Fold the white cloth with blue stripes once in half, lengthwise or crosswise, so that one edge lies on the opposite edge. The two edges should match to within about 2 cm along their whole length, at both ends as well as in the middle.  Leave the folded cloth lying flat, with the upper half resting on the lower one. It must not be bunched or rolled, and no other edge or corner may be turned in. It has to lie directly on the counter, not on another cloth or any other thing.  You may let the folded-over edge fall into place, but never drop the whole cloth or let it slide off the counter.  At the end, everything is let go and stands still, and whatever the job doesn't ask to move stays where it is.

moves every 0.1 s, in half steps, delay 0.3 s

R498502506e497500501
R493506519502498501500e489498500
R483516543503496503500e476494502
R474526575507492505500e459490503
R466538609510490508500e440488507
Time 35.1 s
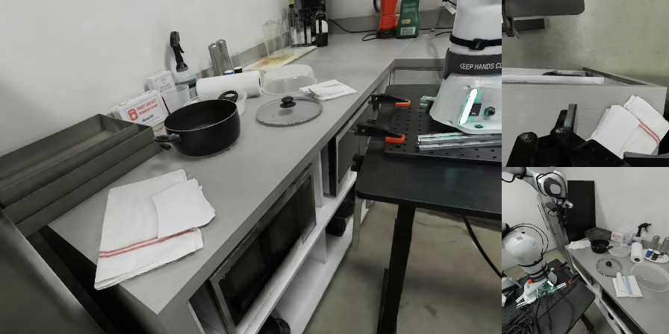C532 R508503394498594465449469420088e625416394

R460548639513486507500e423486513
R460556664514482507500e409484523
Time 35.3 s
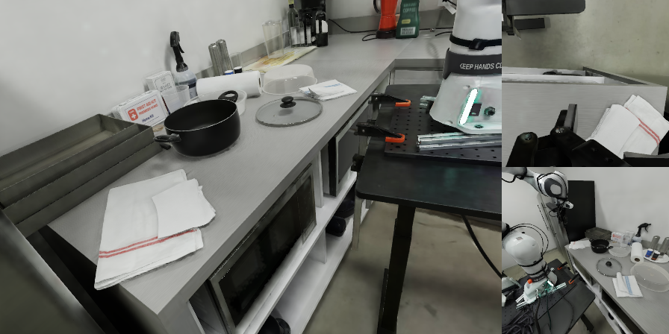C532 R507504396498594465449469419088e624416394

R460562685514480507500e396486536
R469572703515476505500e389490550
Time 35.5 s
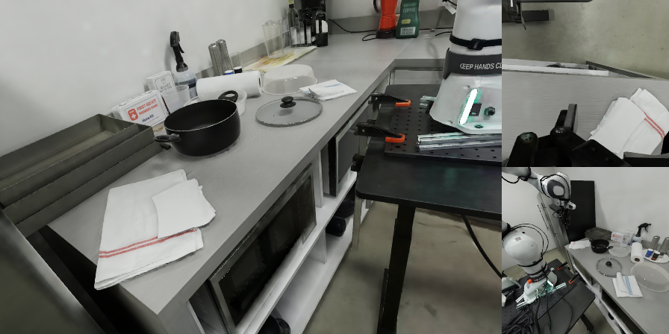C532 R506507403496595468452470418088e621415394

R481582718515472505500e385494563
R498592730516470503500e386502579
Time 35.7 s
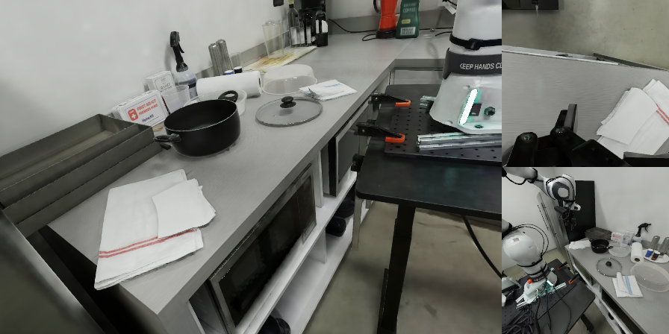C532 R504511414495596471455472415088e615414395

R514600738516466503500e389510593
R534608743515464501500e398518608
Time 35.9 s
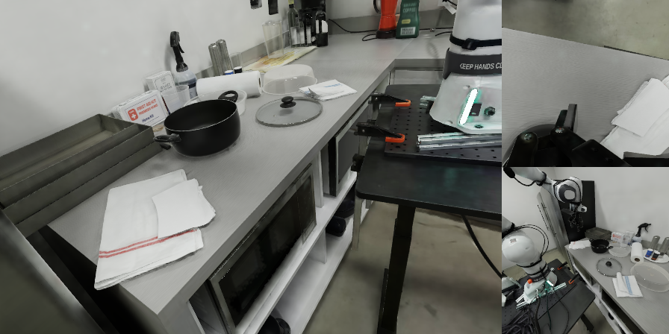C532 R502517429495597475461475412088e608414397

R553614741513462500500e408526618
R574620736513462500500e420536627
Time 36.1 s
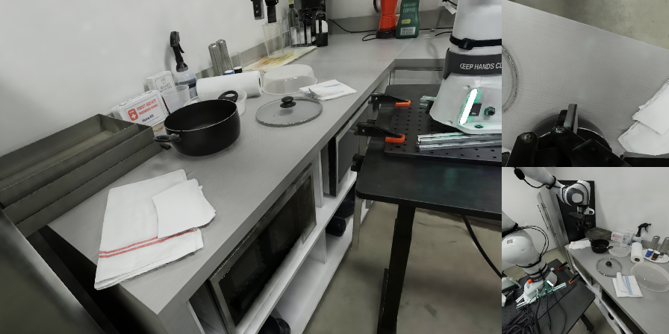C532 R503524446495598478467478408088e601414402

R592626727511460500500e435544632
R607628714509458499500e454550637
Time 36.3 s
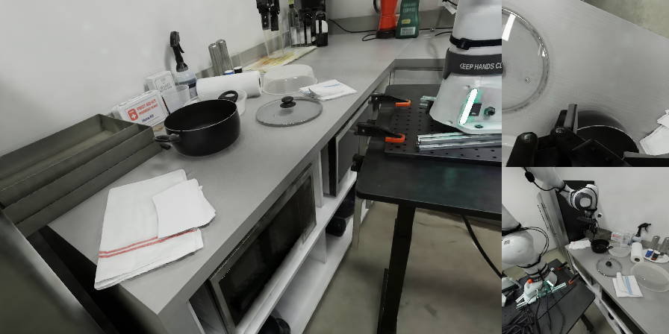C532 R507532463496598482475481405088e595414409

R618628696507458498500e471556638
R621626676506460500500e487562635
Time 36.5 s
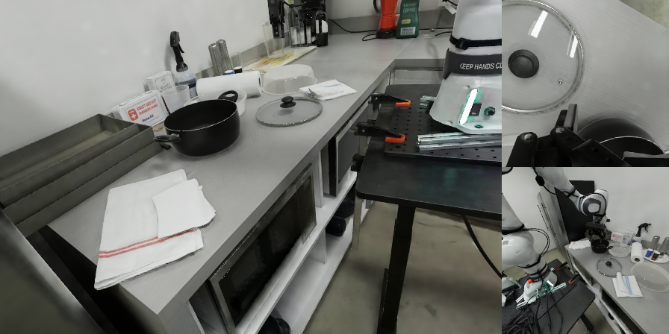C532 R514541480498599484483484403088e589417418

R622622653504460501500e500564627
R621616633504462501500e512564617
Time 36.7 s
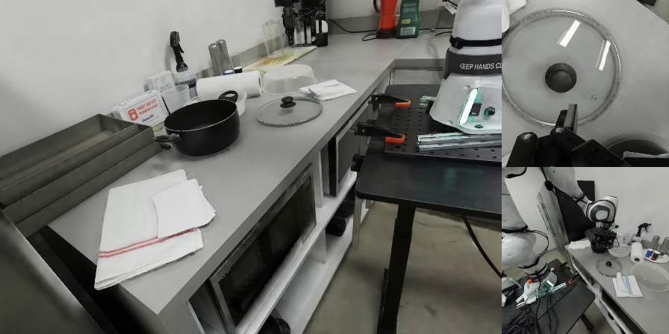C532 R524551495500599486493486401088e586420427

R616608615503464503500e521564605
R606598597503468503500e527560592
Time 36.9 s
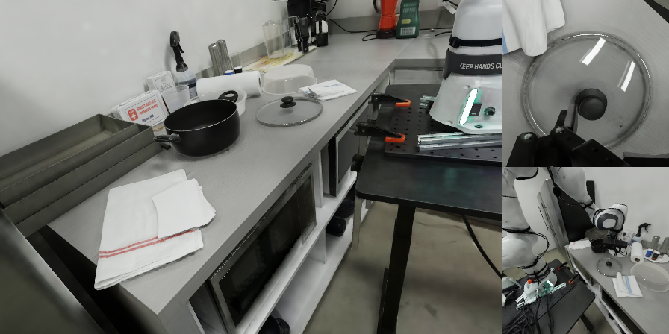C532 R535560508502599488502488401088e585424436

R593584579503470503500e528554578
R577570563501474503500e528548565
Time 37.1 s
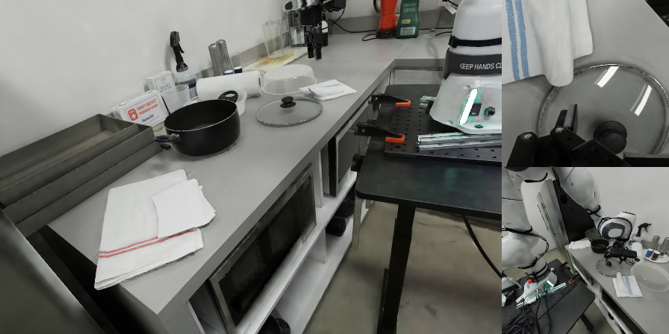C532 R546569517503599488511488401088e586428444

R557552550501480503500e523538548
R533532539503484503500e518528534
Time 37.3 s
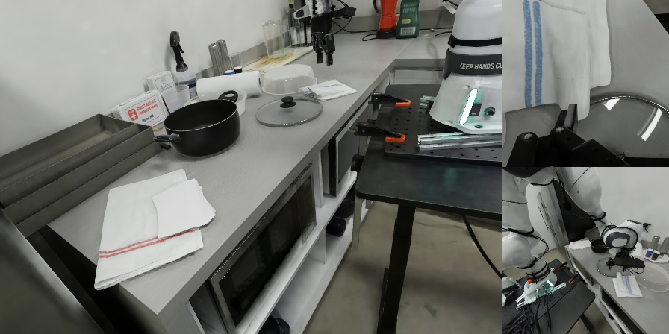C532 R555577523503599489518488402088e588432451

R511516529503490503500e512516519
R499504521504492501500
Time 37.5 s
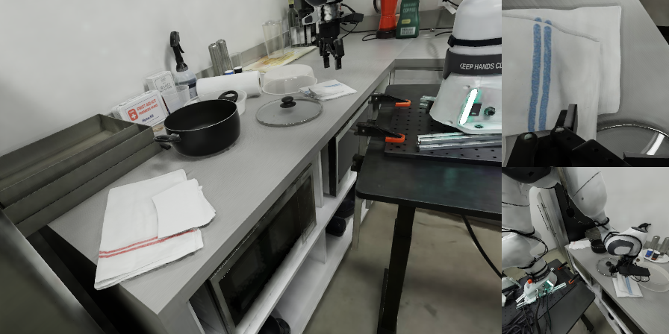C532 R562583526504599488523488403088e590435455

R494498517504494501500
R495496515
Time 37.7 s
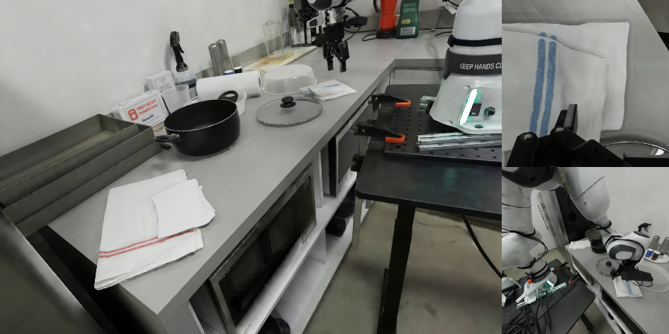C532 R565585528504599488526488404088e591437457

R497496516
R499496515
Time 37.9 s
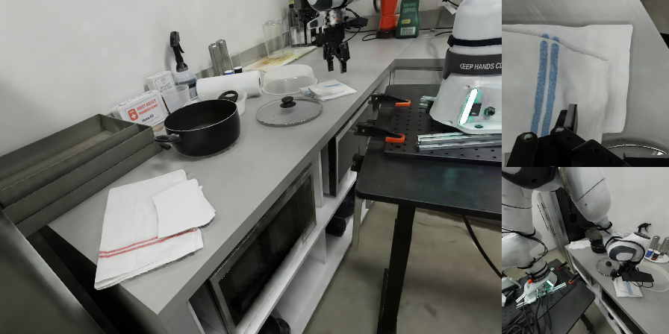C532 R565586528503599488527488404088e591438458

R500498513
R501500509
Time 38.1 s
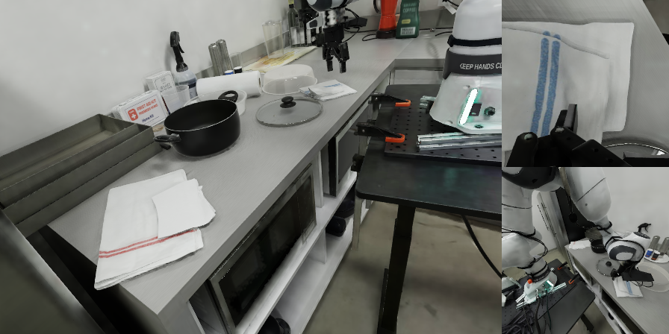C532 R565586529503599489527488405088e591438458

R502502505
hold
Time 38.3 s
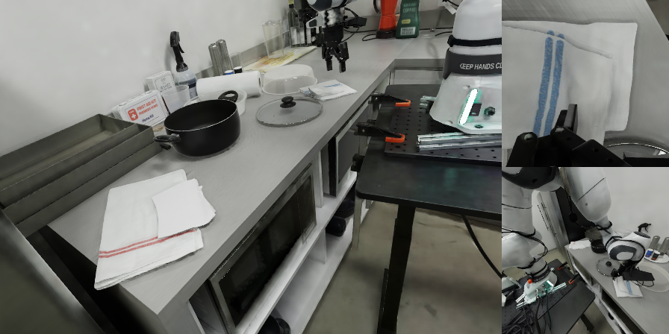C532 R564585530503599489528489405088e591438458

hold
hold
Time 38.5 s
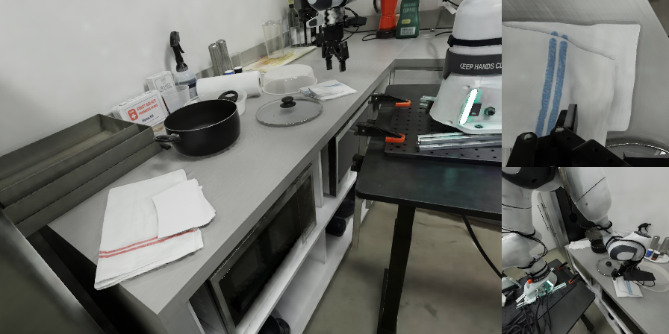C532 R565585530503599490529489405088e592438458

hold
hold
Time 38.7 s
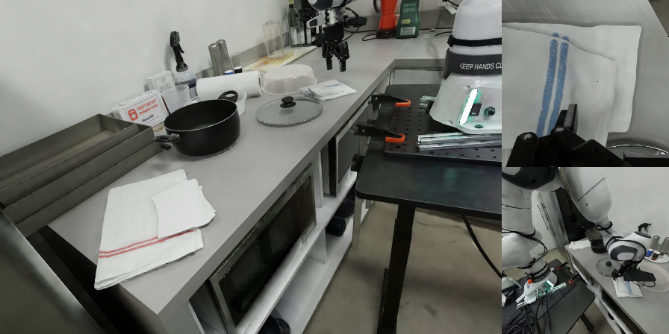C532 R565586531503599490529490405088e592438458

hold
hold
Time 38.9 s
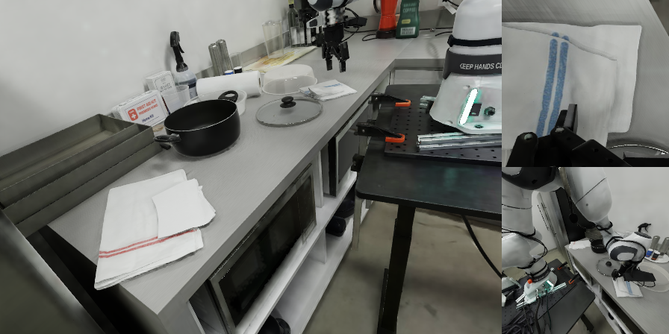C532 R565586530503599490529490405088e592438459

R498516487491500497460
R495534471483500494460
R494550458473500493460
R491558452469502491460
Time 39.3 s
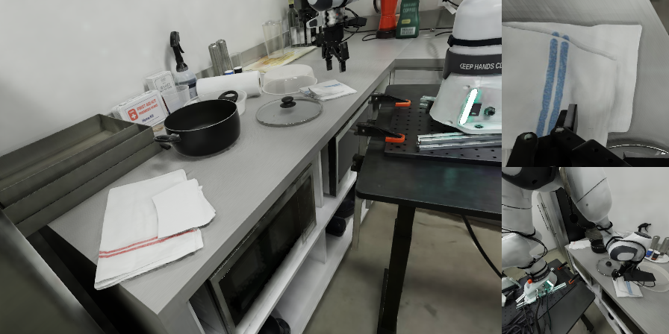C532 R565586530503599490529489405087e592438459

R494562462477502492469
R497562473485502495480
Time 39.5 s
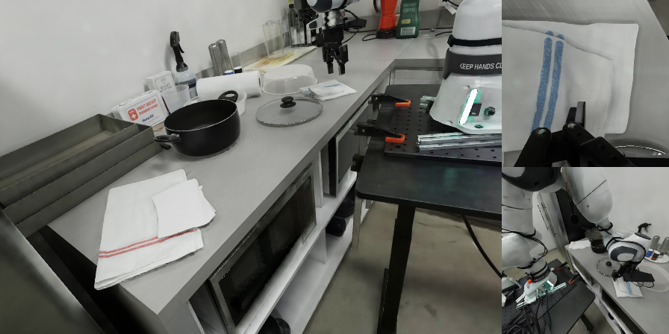C532 R565588528504599486529486405070e591439460

R498552480491502495490
R499540485495502496500
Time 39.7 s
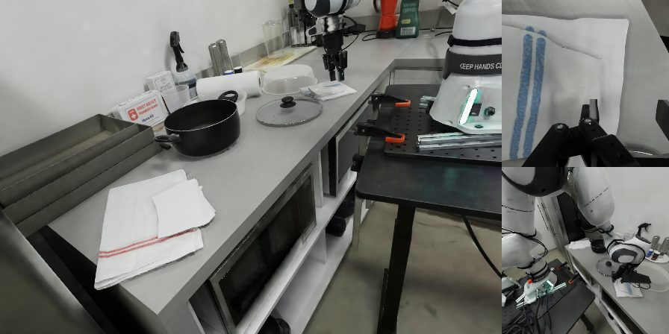C532 R564592525505598480529479407049e591442462

R498526493
R498516499
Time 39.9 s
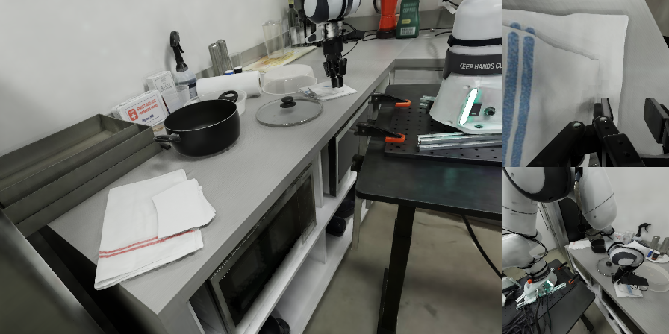C532 R564597523506597477529476407034e590445465

R499508502
R499504502
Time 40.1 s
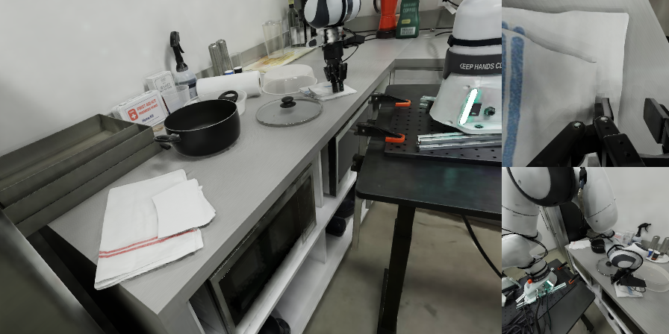C532 R564600522506597475529474408034e590448466

hold
hold
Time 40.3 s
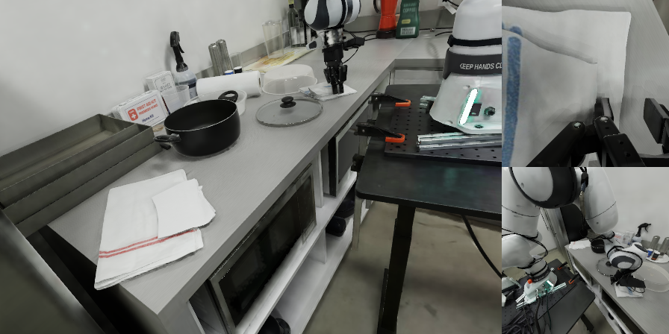C532 R564602521506597475529474408034e590448467

R500502500499502496466
R502502501499502496466
R502502501499502496470
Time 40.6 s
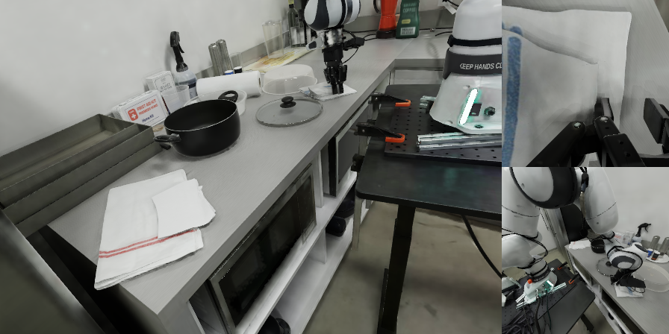C532 R564602522506597475529474408034e590449467

R503502497499502497480
R505500498498502499490
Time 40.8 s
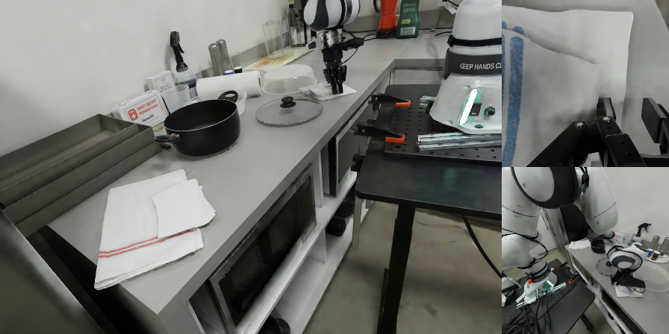C532 R564602522507597475529474408026e589449467

R505498498498502499491
R503498497500500500491
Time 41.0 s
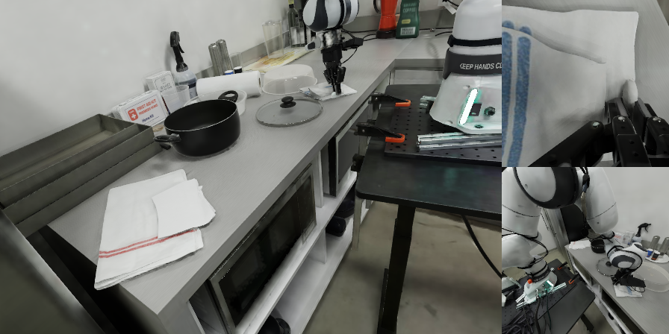C532 R564602522507597475528474408010e588449467

R503498499500500500491
hold
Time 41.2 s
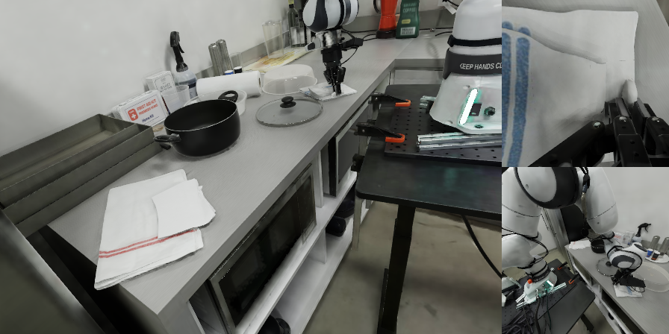C532 R564602522508597475528474408009e588449467

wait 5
R500486500
R499474502
R497454509
R495436515
R495442515
R495454509
R496470501
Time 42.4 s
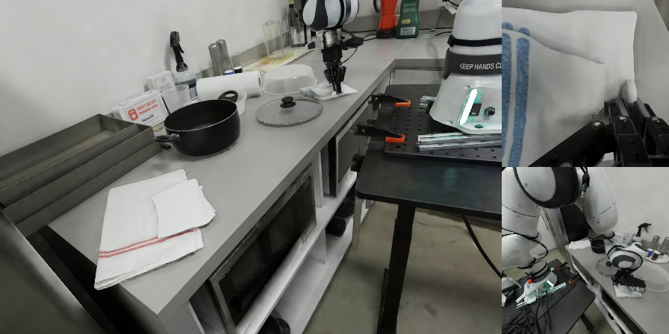C532 R564601523508597475528474408009e588448467

R495482496
R496488494
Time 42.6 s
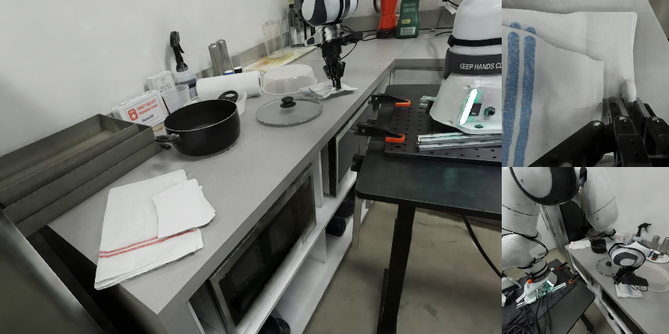C532 R564597524508597476528474407009e589447465

R496488494
R495488496
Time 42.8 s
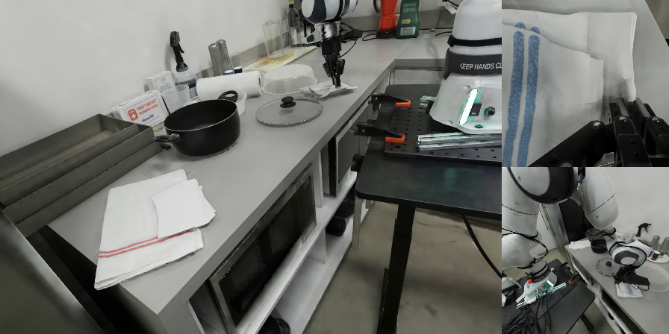C532 R564596525508597476528475407009e589446465

R495488496
R495490496
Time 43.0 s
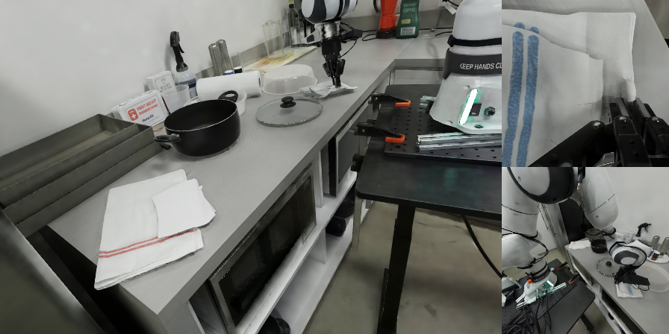C532 R564596525508597476528474407009e589446465

R497494497
R499498496
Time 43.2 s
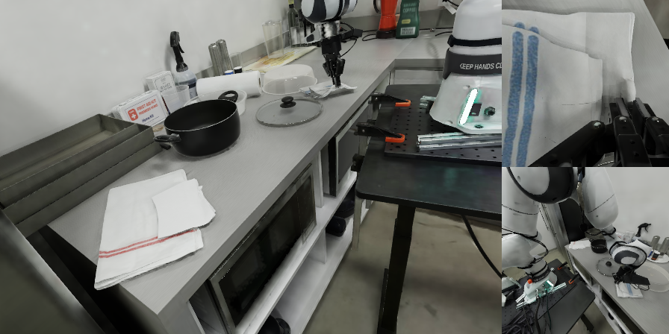C532 R564595524508597476528474407009e589446465

R499502496
R499502496
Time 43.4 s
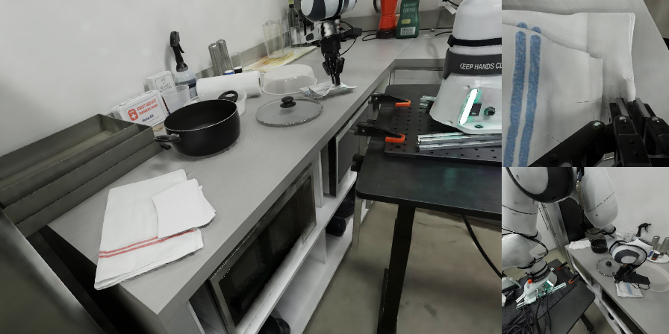C532 R563594525508597476528474408009e589445464

hold
hold
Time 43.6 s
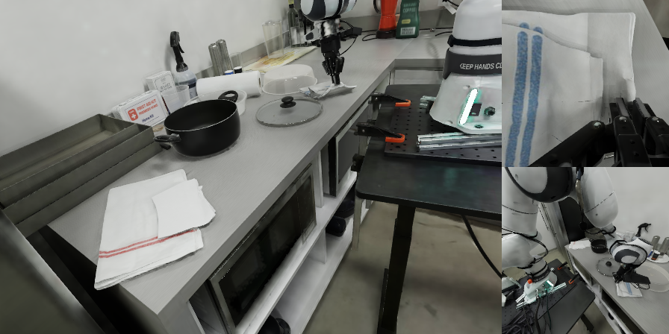C532 R563594525508597475528474408009e589445464

hold
hold
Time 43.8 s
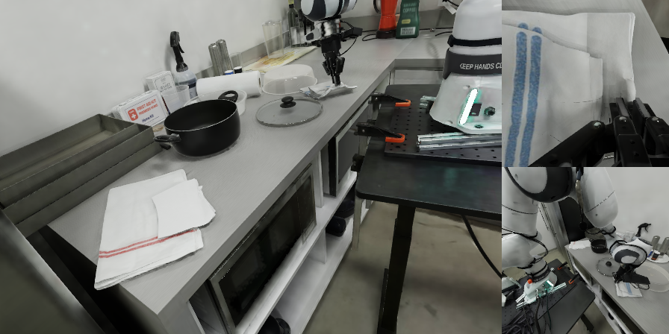C532 R564594524508597475528474408009e589445464

R494482517
R489462532497500501492
R484446552
R479438567
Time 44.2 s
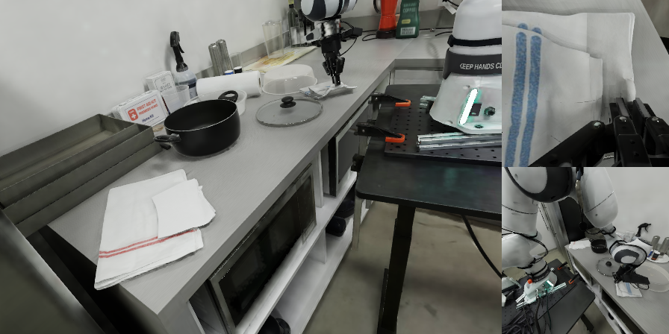C532 R564594524508597475528474408009e589445464

R476446581
R473460588496498501492
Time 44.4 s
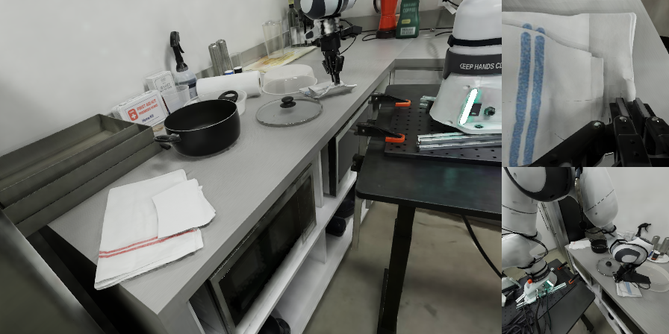C532 R563592525508597475527474407009e589444464

R472484592
R470508598494498500492
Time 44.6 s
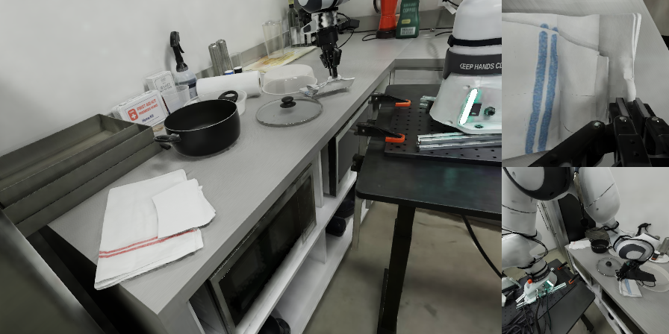C532 R562586530508596475527474407009e589444463

R468534597494498500492
R468554597494500500492
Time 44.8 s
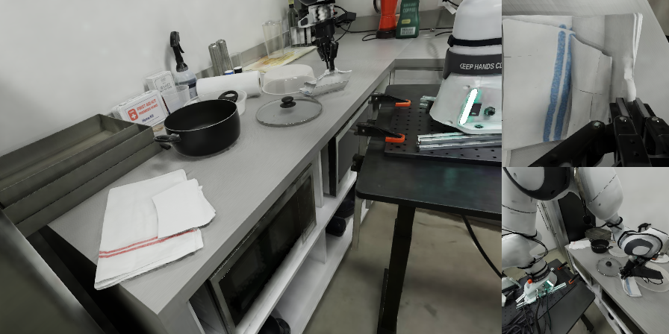C532 R560581535508596475527474407009e589444464

R468566591494498498492
R471568583
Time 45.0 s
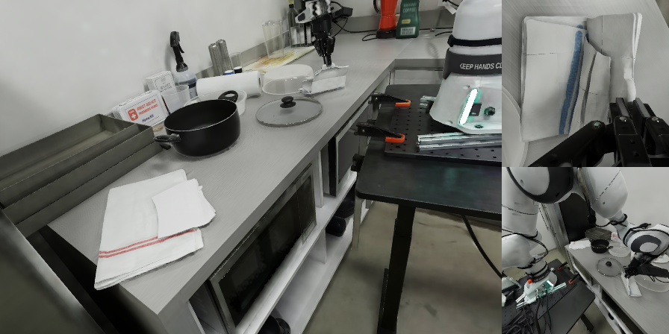C532 R559579540508596474527473408009e589447465

R474562567
R478558558
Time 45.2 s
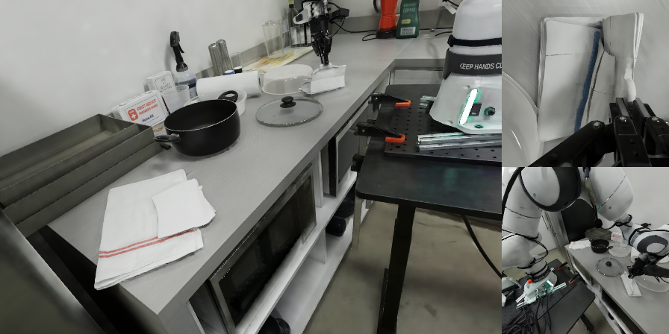C532 R558580546507596473527472408009e588452469

R483550549
R487546544497498497492
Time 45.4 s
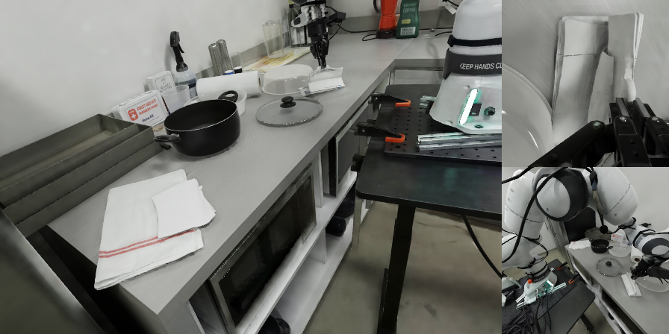C532 R556584550507596472527471408009e587458472

R491542539
R493536532
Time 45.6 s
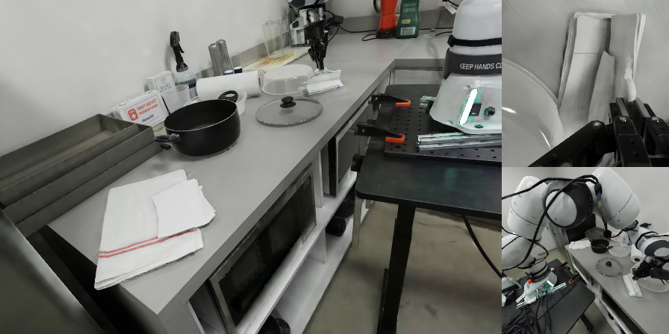C532 R554586553507596472527471408009e586463474

R493536527
R493536525
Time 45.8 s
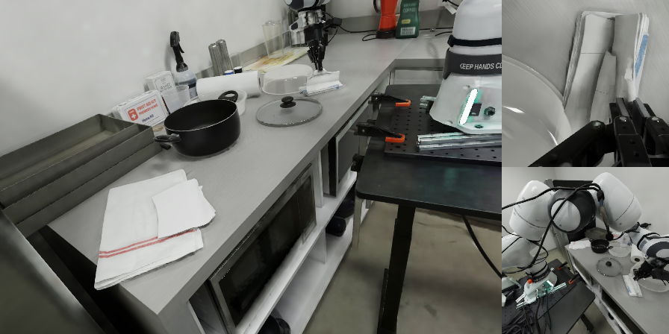C532 R554588555507595471527470408009e586466476

R492538523
R492540523499496496492
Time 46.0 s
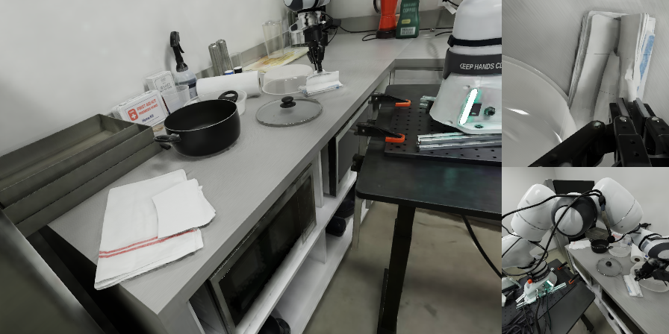C532 R554589557507595471526470408009e585469476

R493536519499496496492
R496532518499496496492
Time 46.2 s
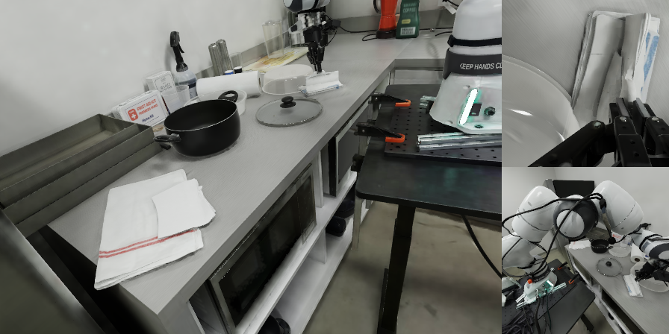C532 R553590558507595470526470408009e585471477

R497528516499496496492
R498526512499496496492
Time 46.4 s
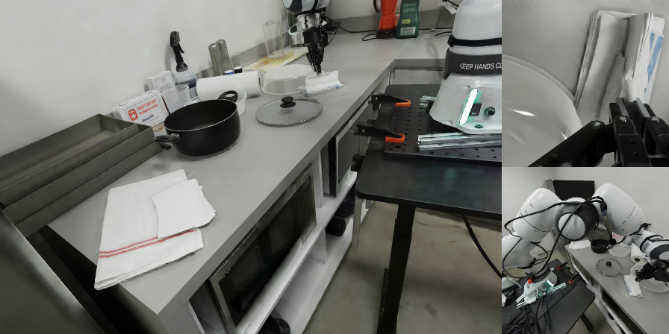C532 R553591558507595470526470408009e585472477

R499524510499496496492
R499524510499496496492
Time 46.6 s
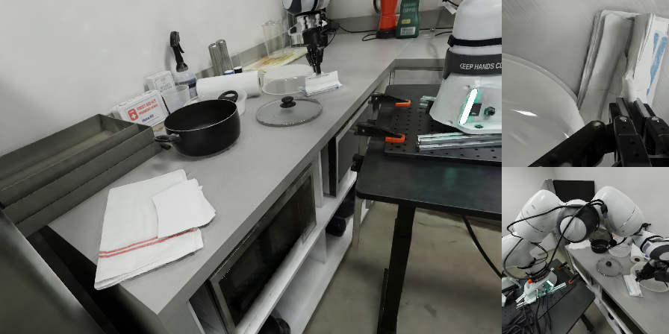C532 R553592559507595470526469409009e585474478

R500522511
R500516513
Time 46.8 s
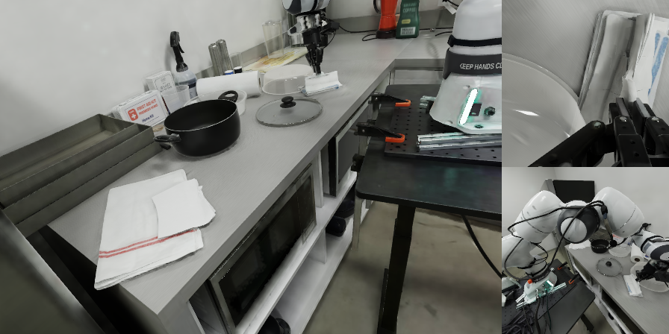C532 R553592559507595470527469409009e584474478

R503512510
R504508506
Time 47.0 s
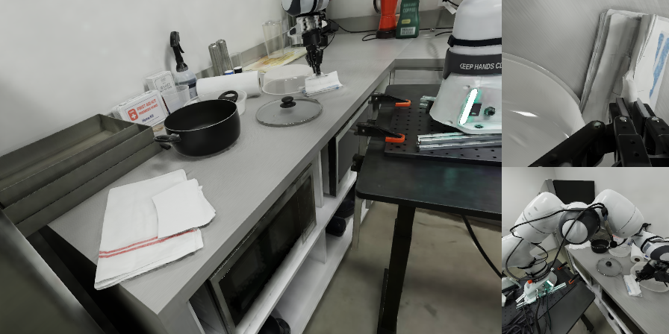C532 R552593559507595469527468409009e584476478

R505504504
R504502501
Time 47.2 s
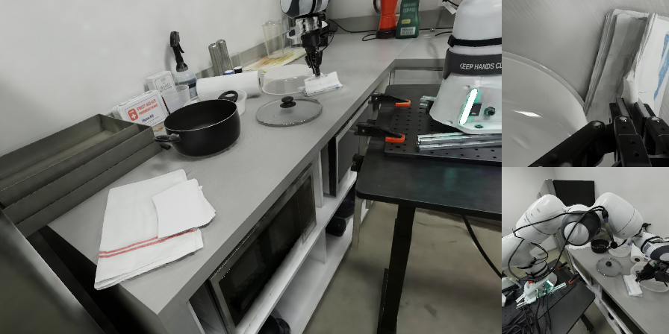C532 R552594560508595469527468409009e583478478

R504502499
R504502499
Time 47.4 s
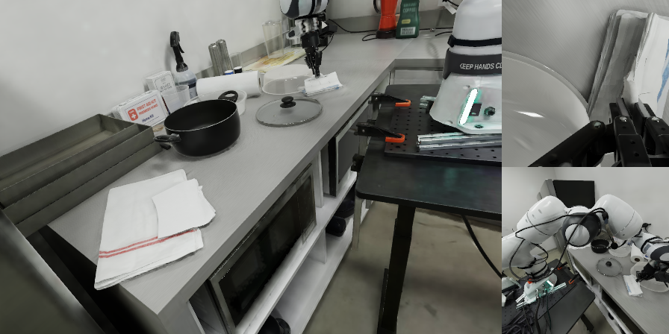C532 R552594560509595470528468409009e583479479

R504500499
R504500499
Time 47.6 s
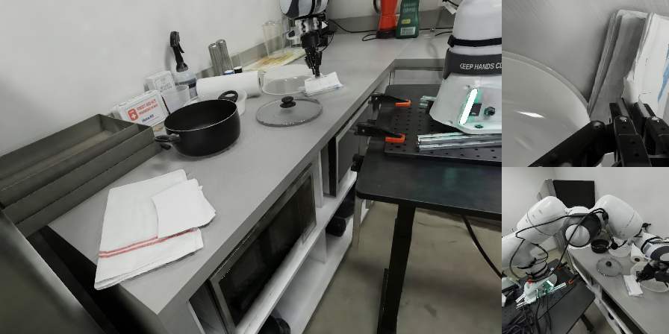C532 R552595560509595470527468409009e582479479

hold
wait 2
R496494501
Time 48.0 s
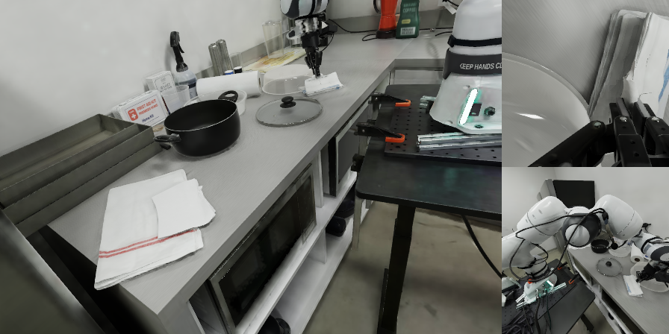C532 R552595561509595470527468409009e583479479

R494492504502500501514
R493490508502500501512
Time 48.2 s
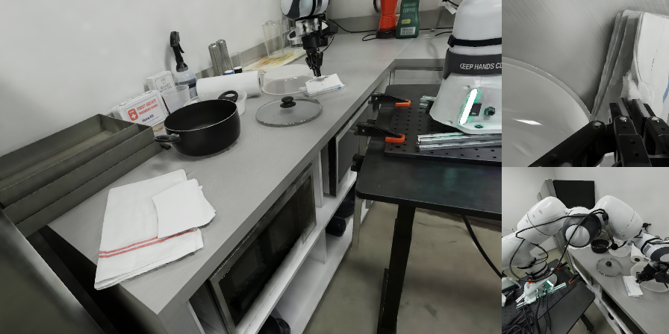C532 R553596560509595469527468409008e583480479

R493486513502500501512
R492482516
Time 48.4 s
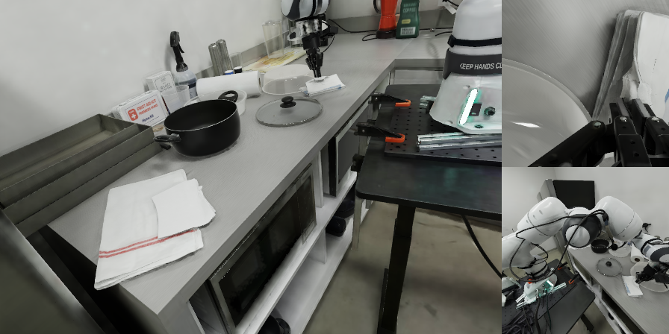C532 R553596560509595469527468409008e583480479

R491466518
R491450518
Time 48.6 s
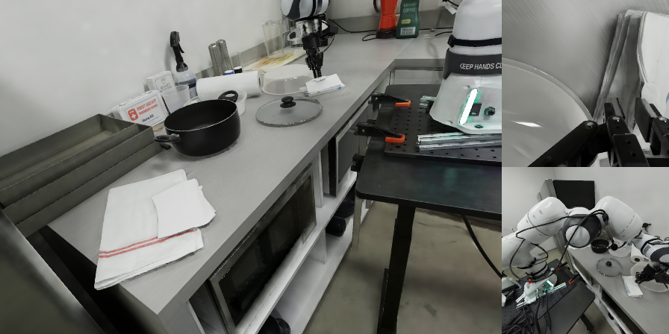C532 R553596560509595469527468409019e583480479

R492424510
R495400502
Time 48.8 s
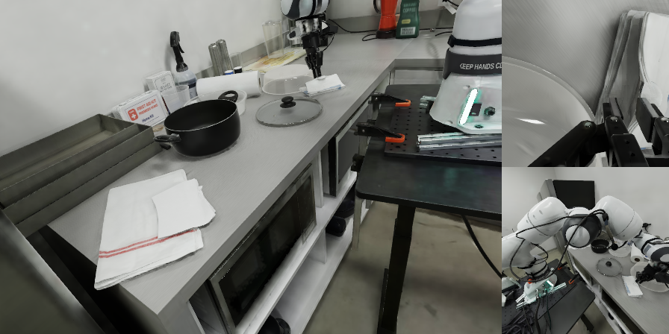C532 R553595561509595470527469409020e583480479

R496384494
R496374488
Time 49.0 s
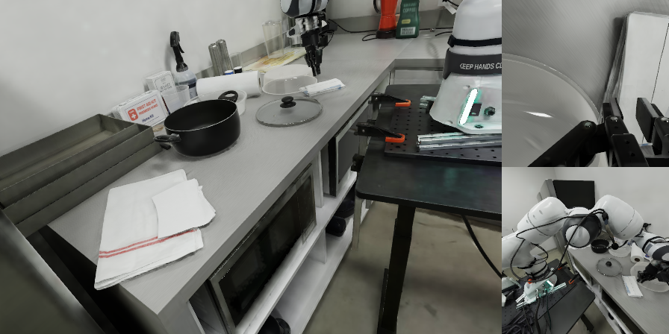C532 R552593563509595471527470409020e583480479

R495404483
R497438478
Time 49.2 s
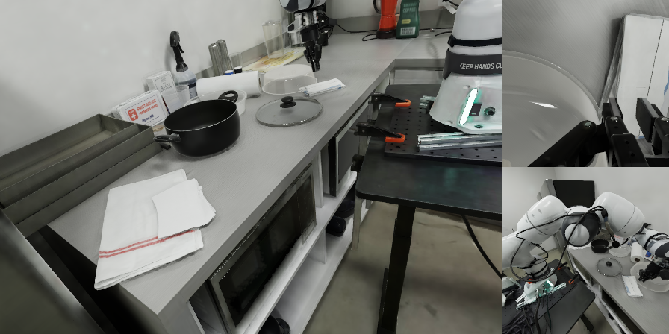C532 R552587565509596472527470408020e583478478

R498470476
R500488475494500500500
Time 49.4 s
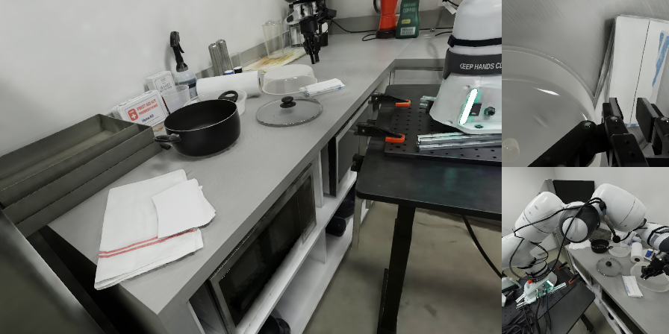C532 R552579566509596472528471408020e583474477

R500492477494500500500
R499488478
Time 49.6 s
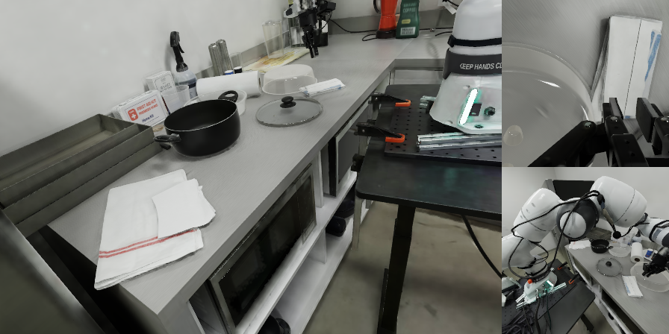C532 R552575566509596473528471408020e583472477

R498484482
R498484489
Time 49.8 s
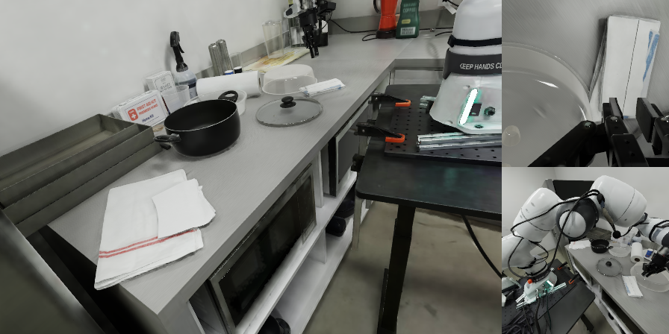C532 R552575565509596472528471409020e583471477

R500488494
R501494496
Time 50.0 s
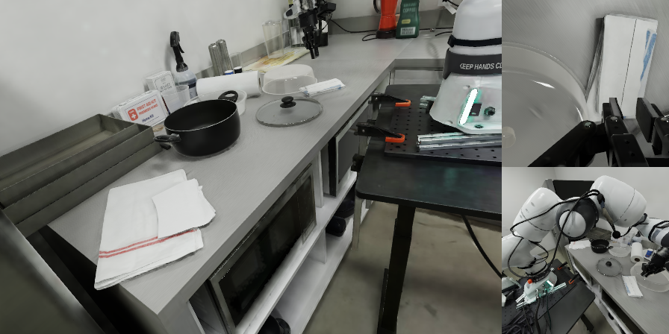C532 R552575564509595471528470409020e583471477

hold
R500504500
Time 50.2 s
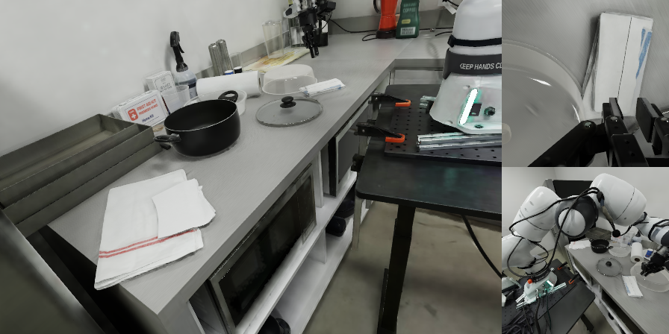C532 R552574563510595470528469409020e583470476

R499504502
R497504503
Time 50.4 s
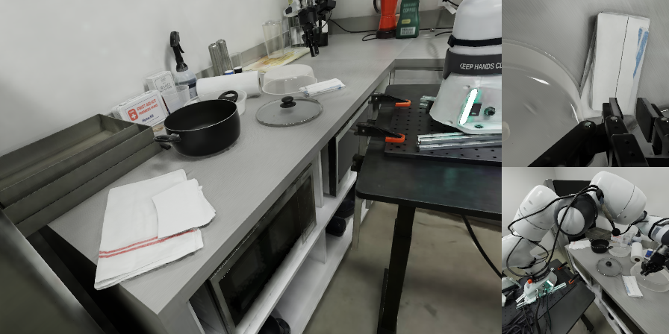C532 R552573563510595470528469409020e583469476

R497502503
R497502503
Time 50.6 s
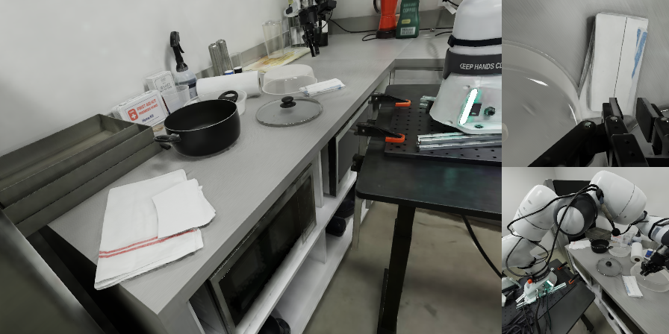C532 R552573562509595470528468409020e583469476

R497502503
R497502503
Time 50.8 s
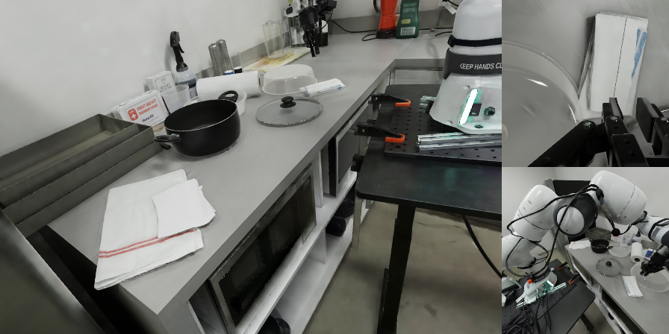C532 R552573562509595470528468409020e584469476

R497502503
R497502503
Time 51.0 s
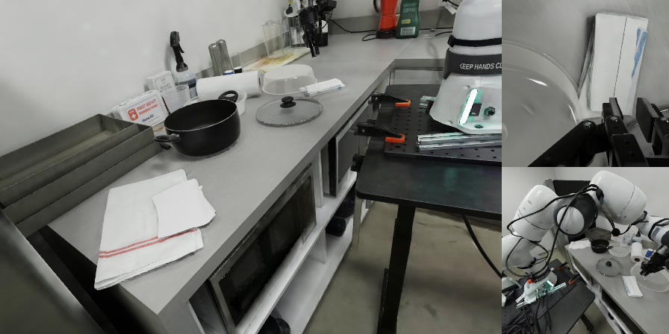C532 R552573562509595470528468409020e584469476

R499502504
R499502504
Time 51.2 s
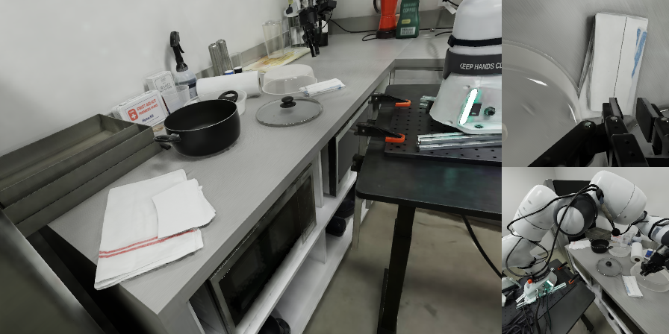C532 R552573562509595470528468409020e584469476

R499502504
R499502504
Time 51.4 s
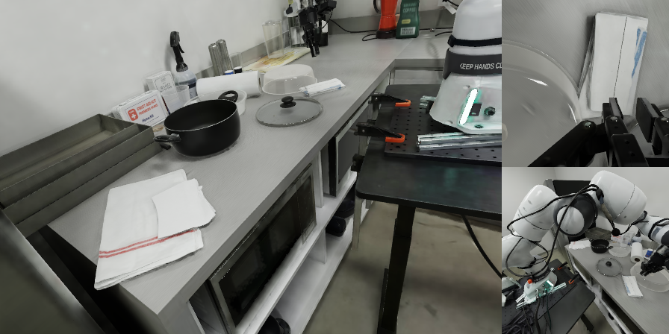C532 R552573562509595470528468409020e584469476

R499502504
R499502504
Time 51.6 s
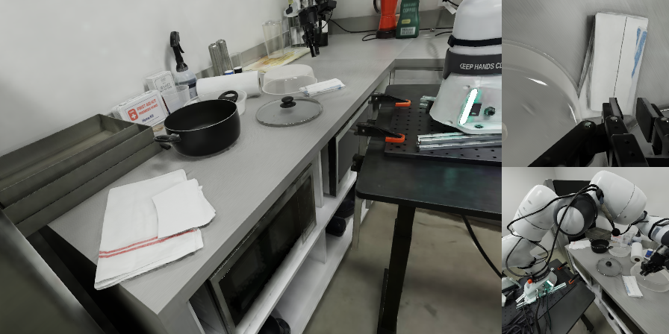C532 R552573562509595470528468409020e584469476

R499502504
R499502504
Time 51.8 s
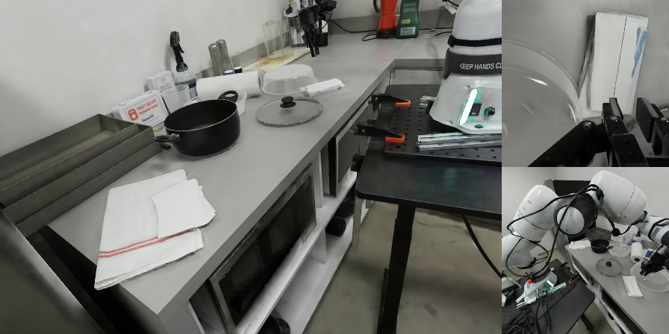C532 R552573562509595470528468409020e584469476

R499502504
done
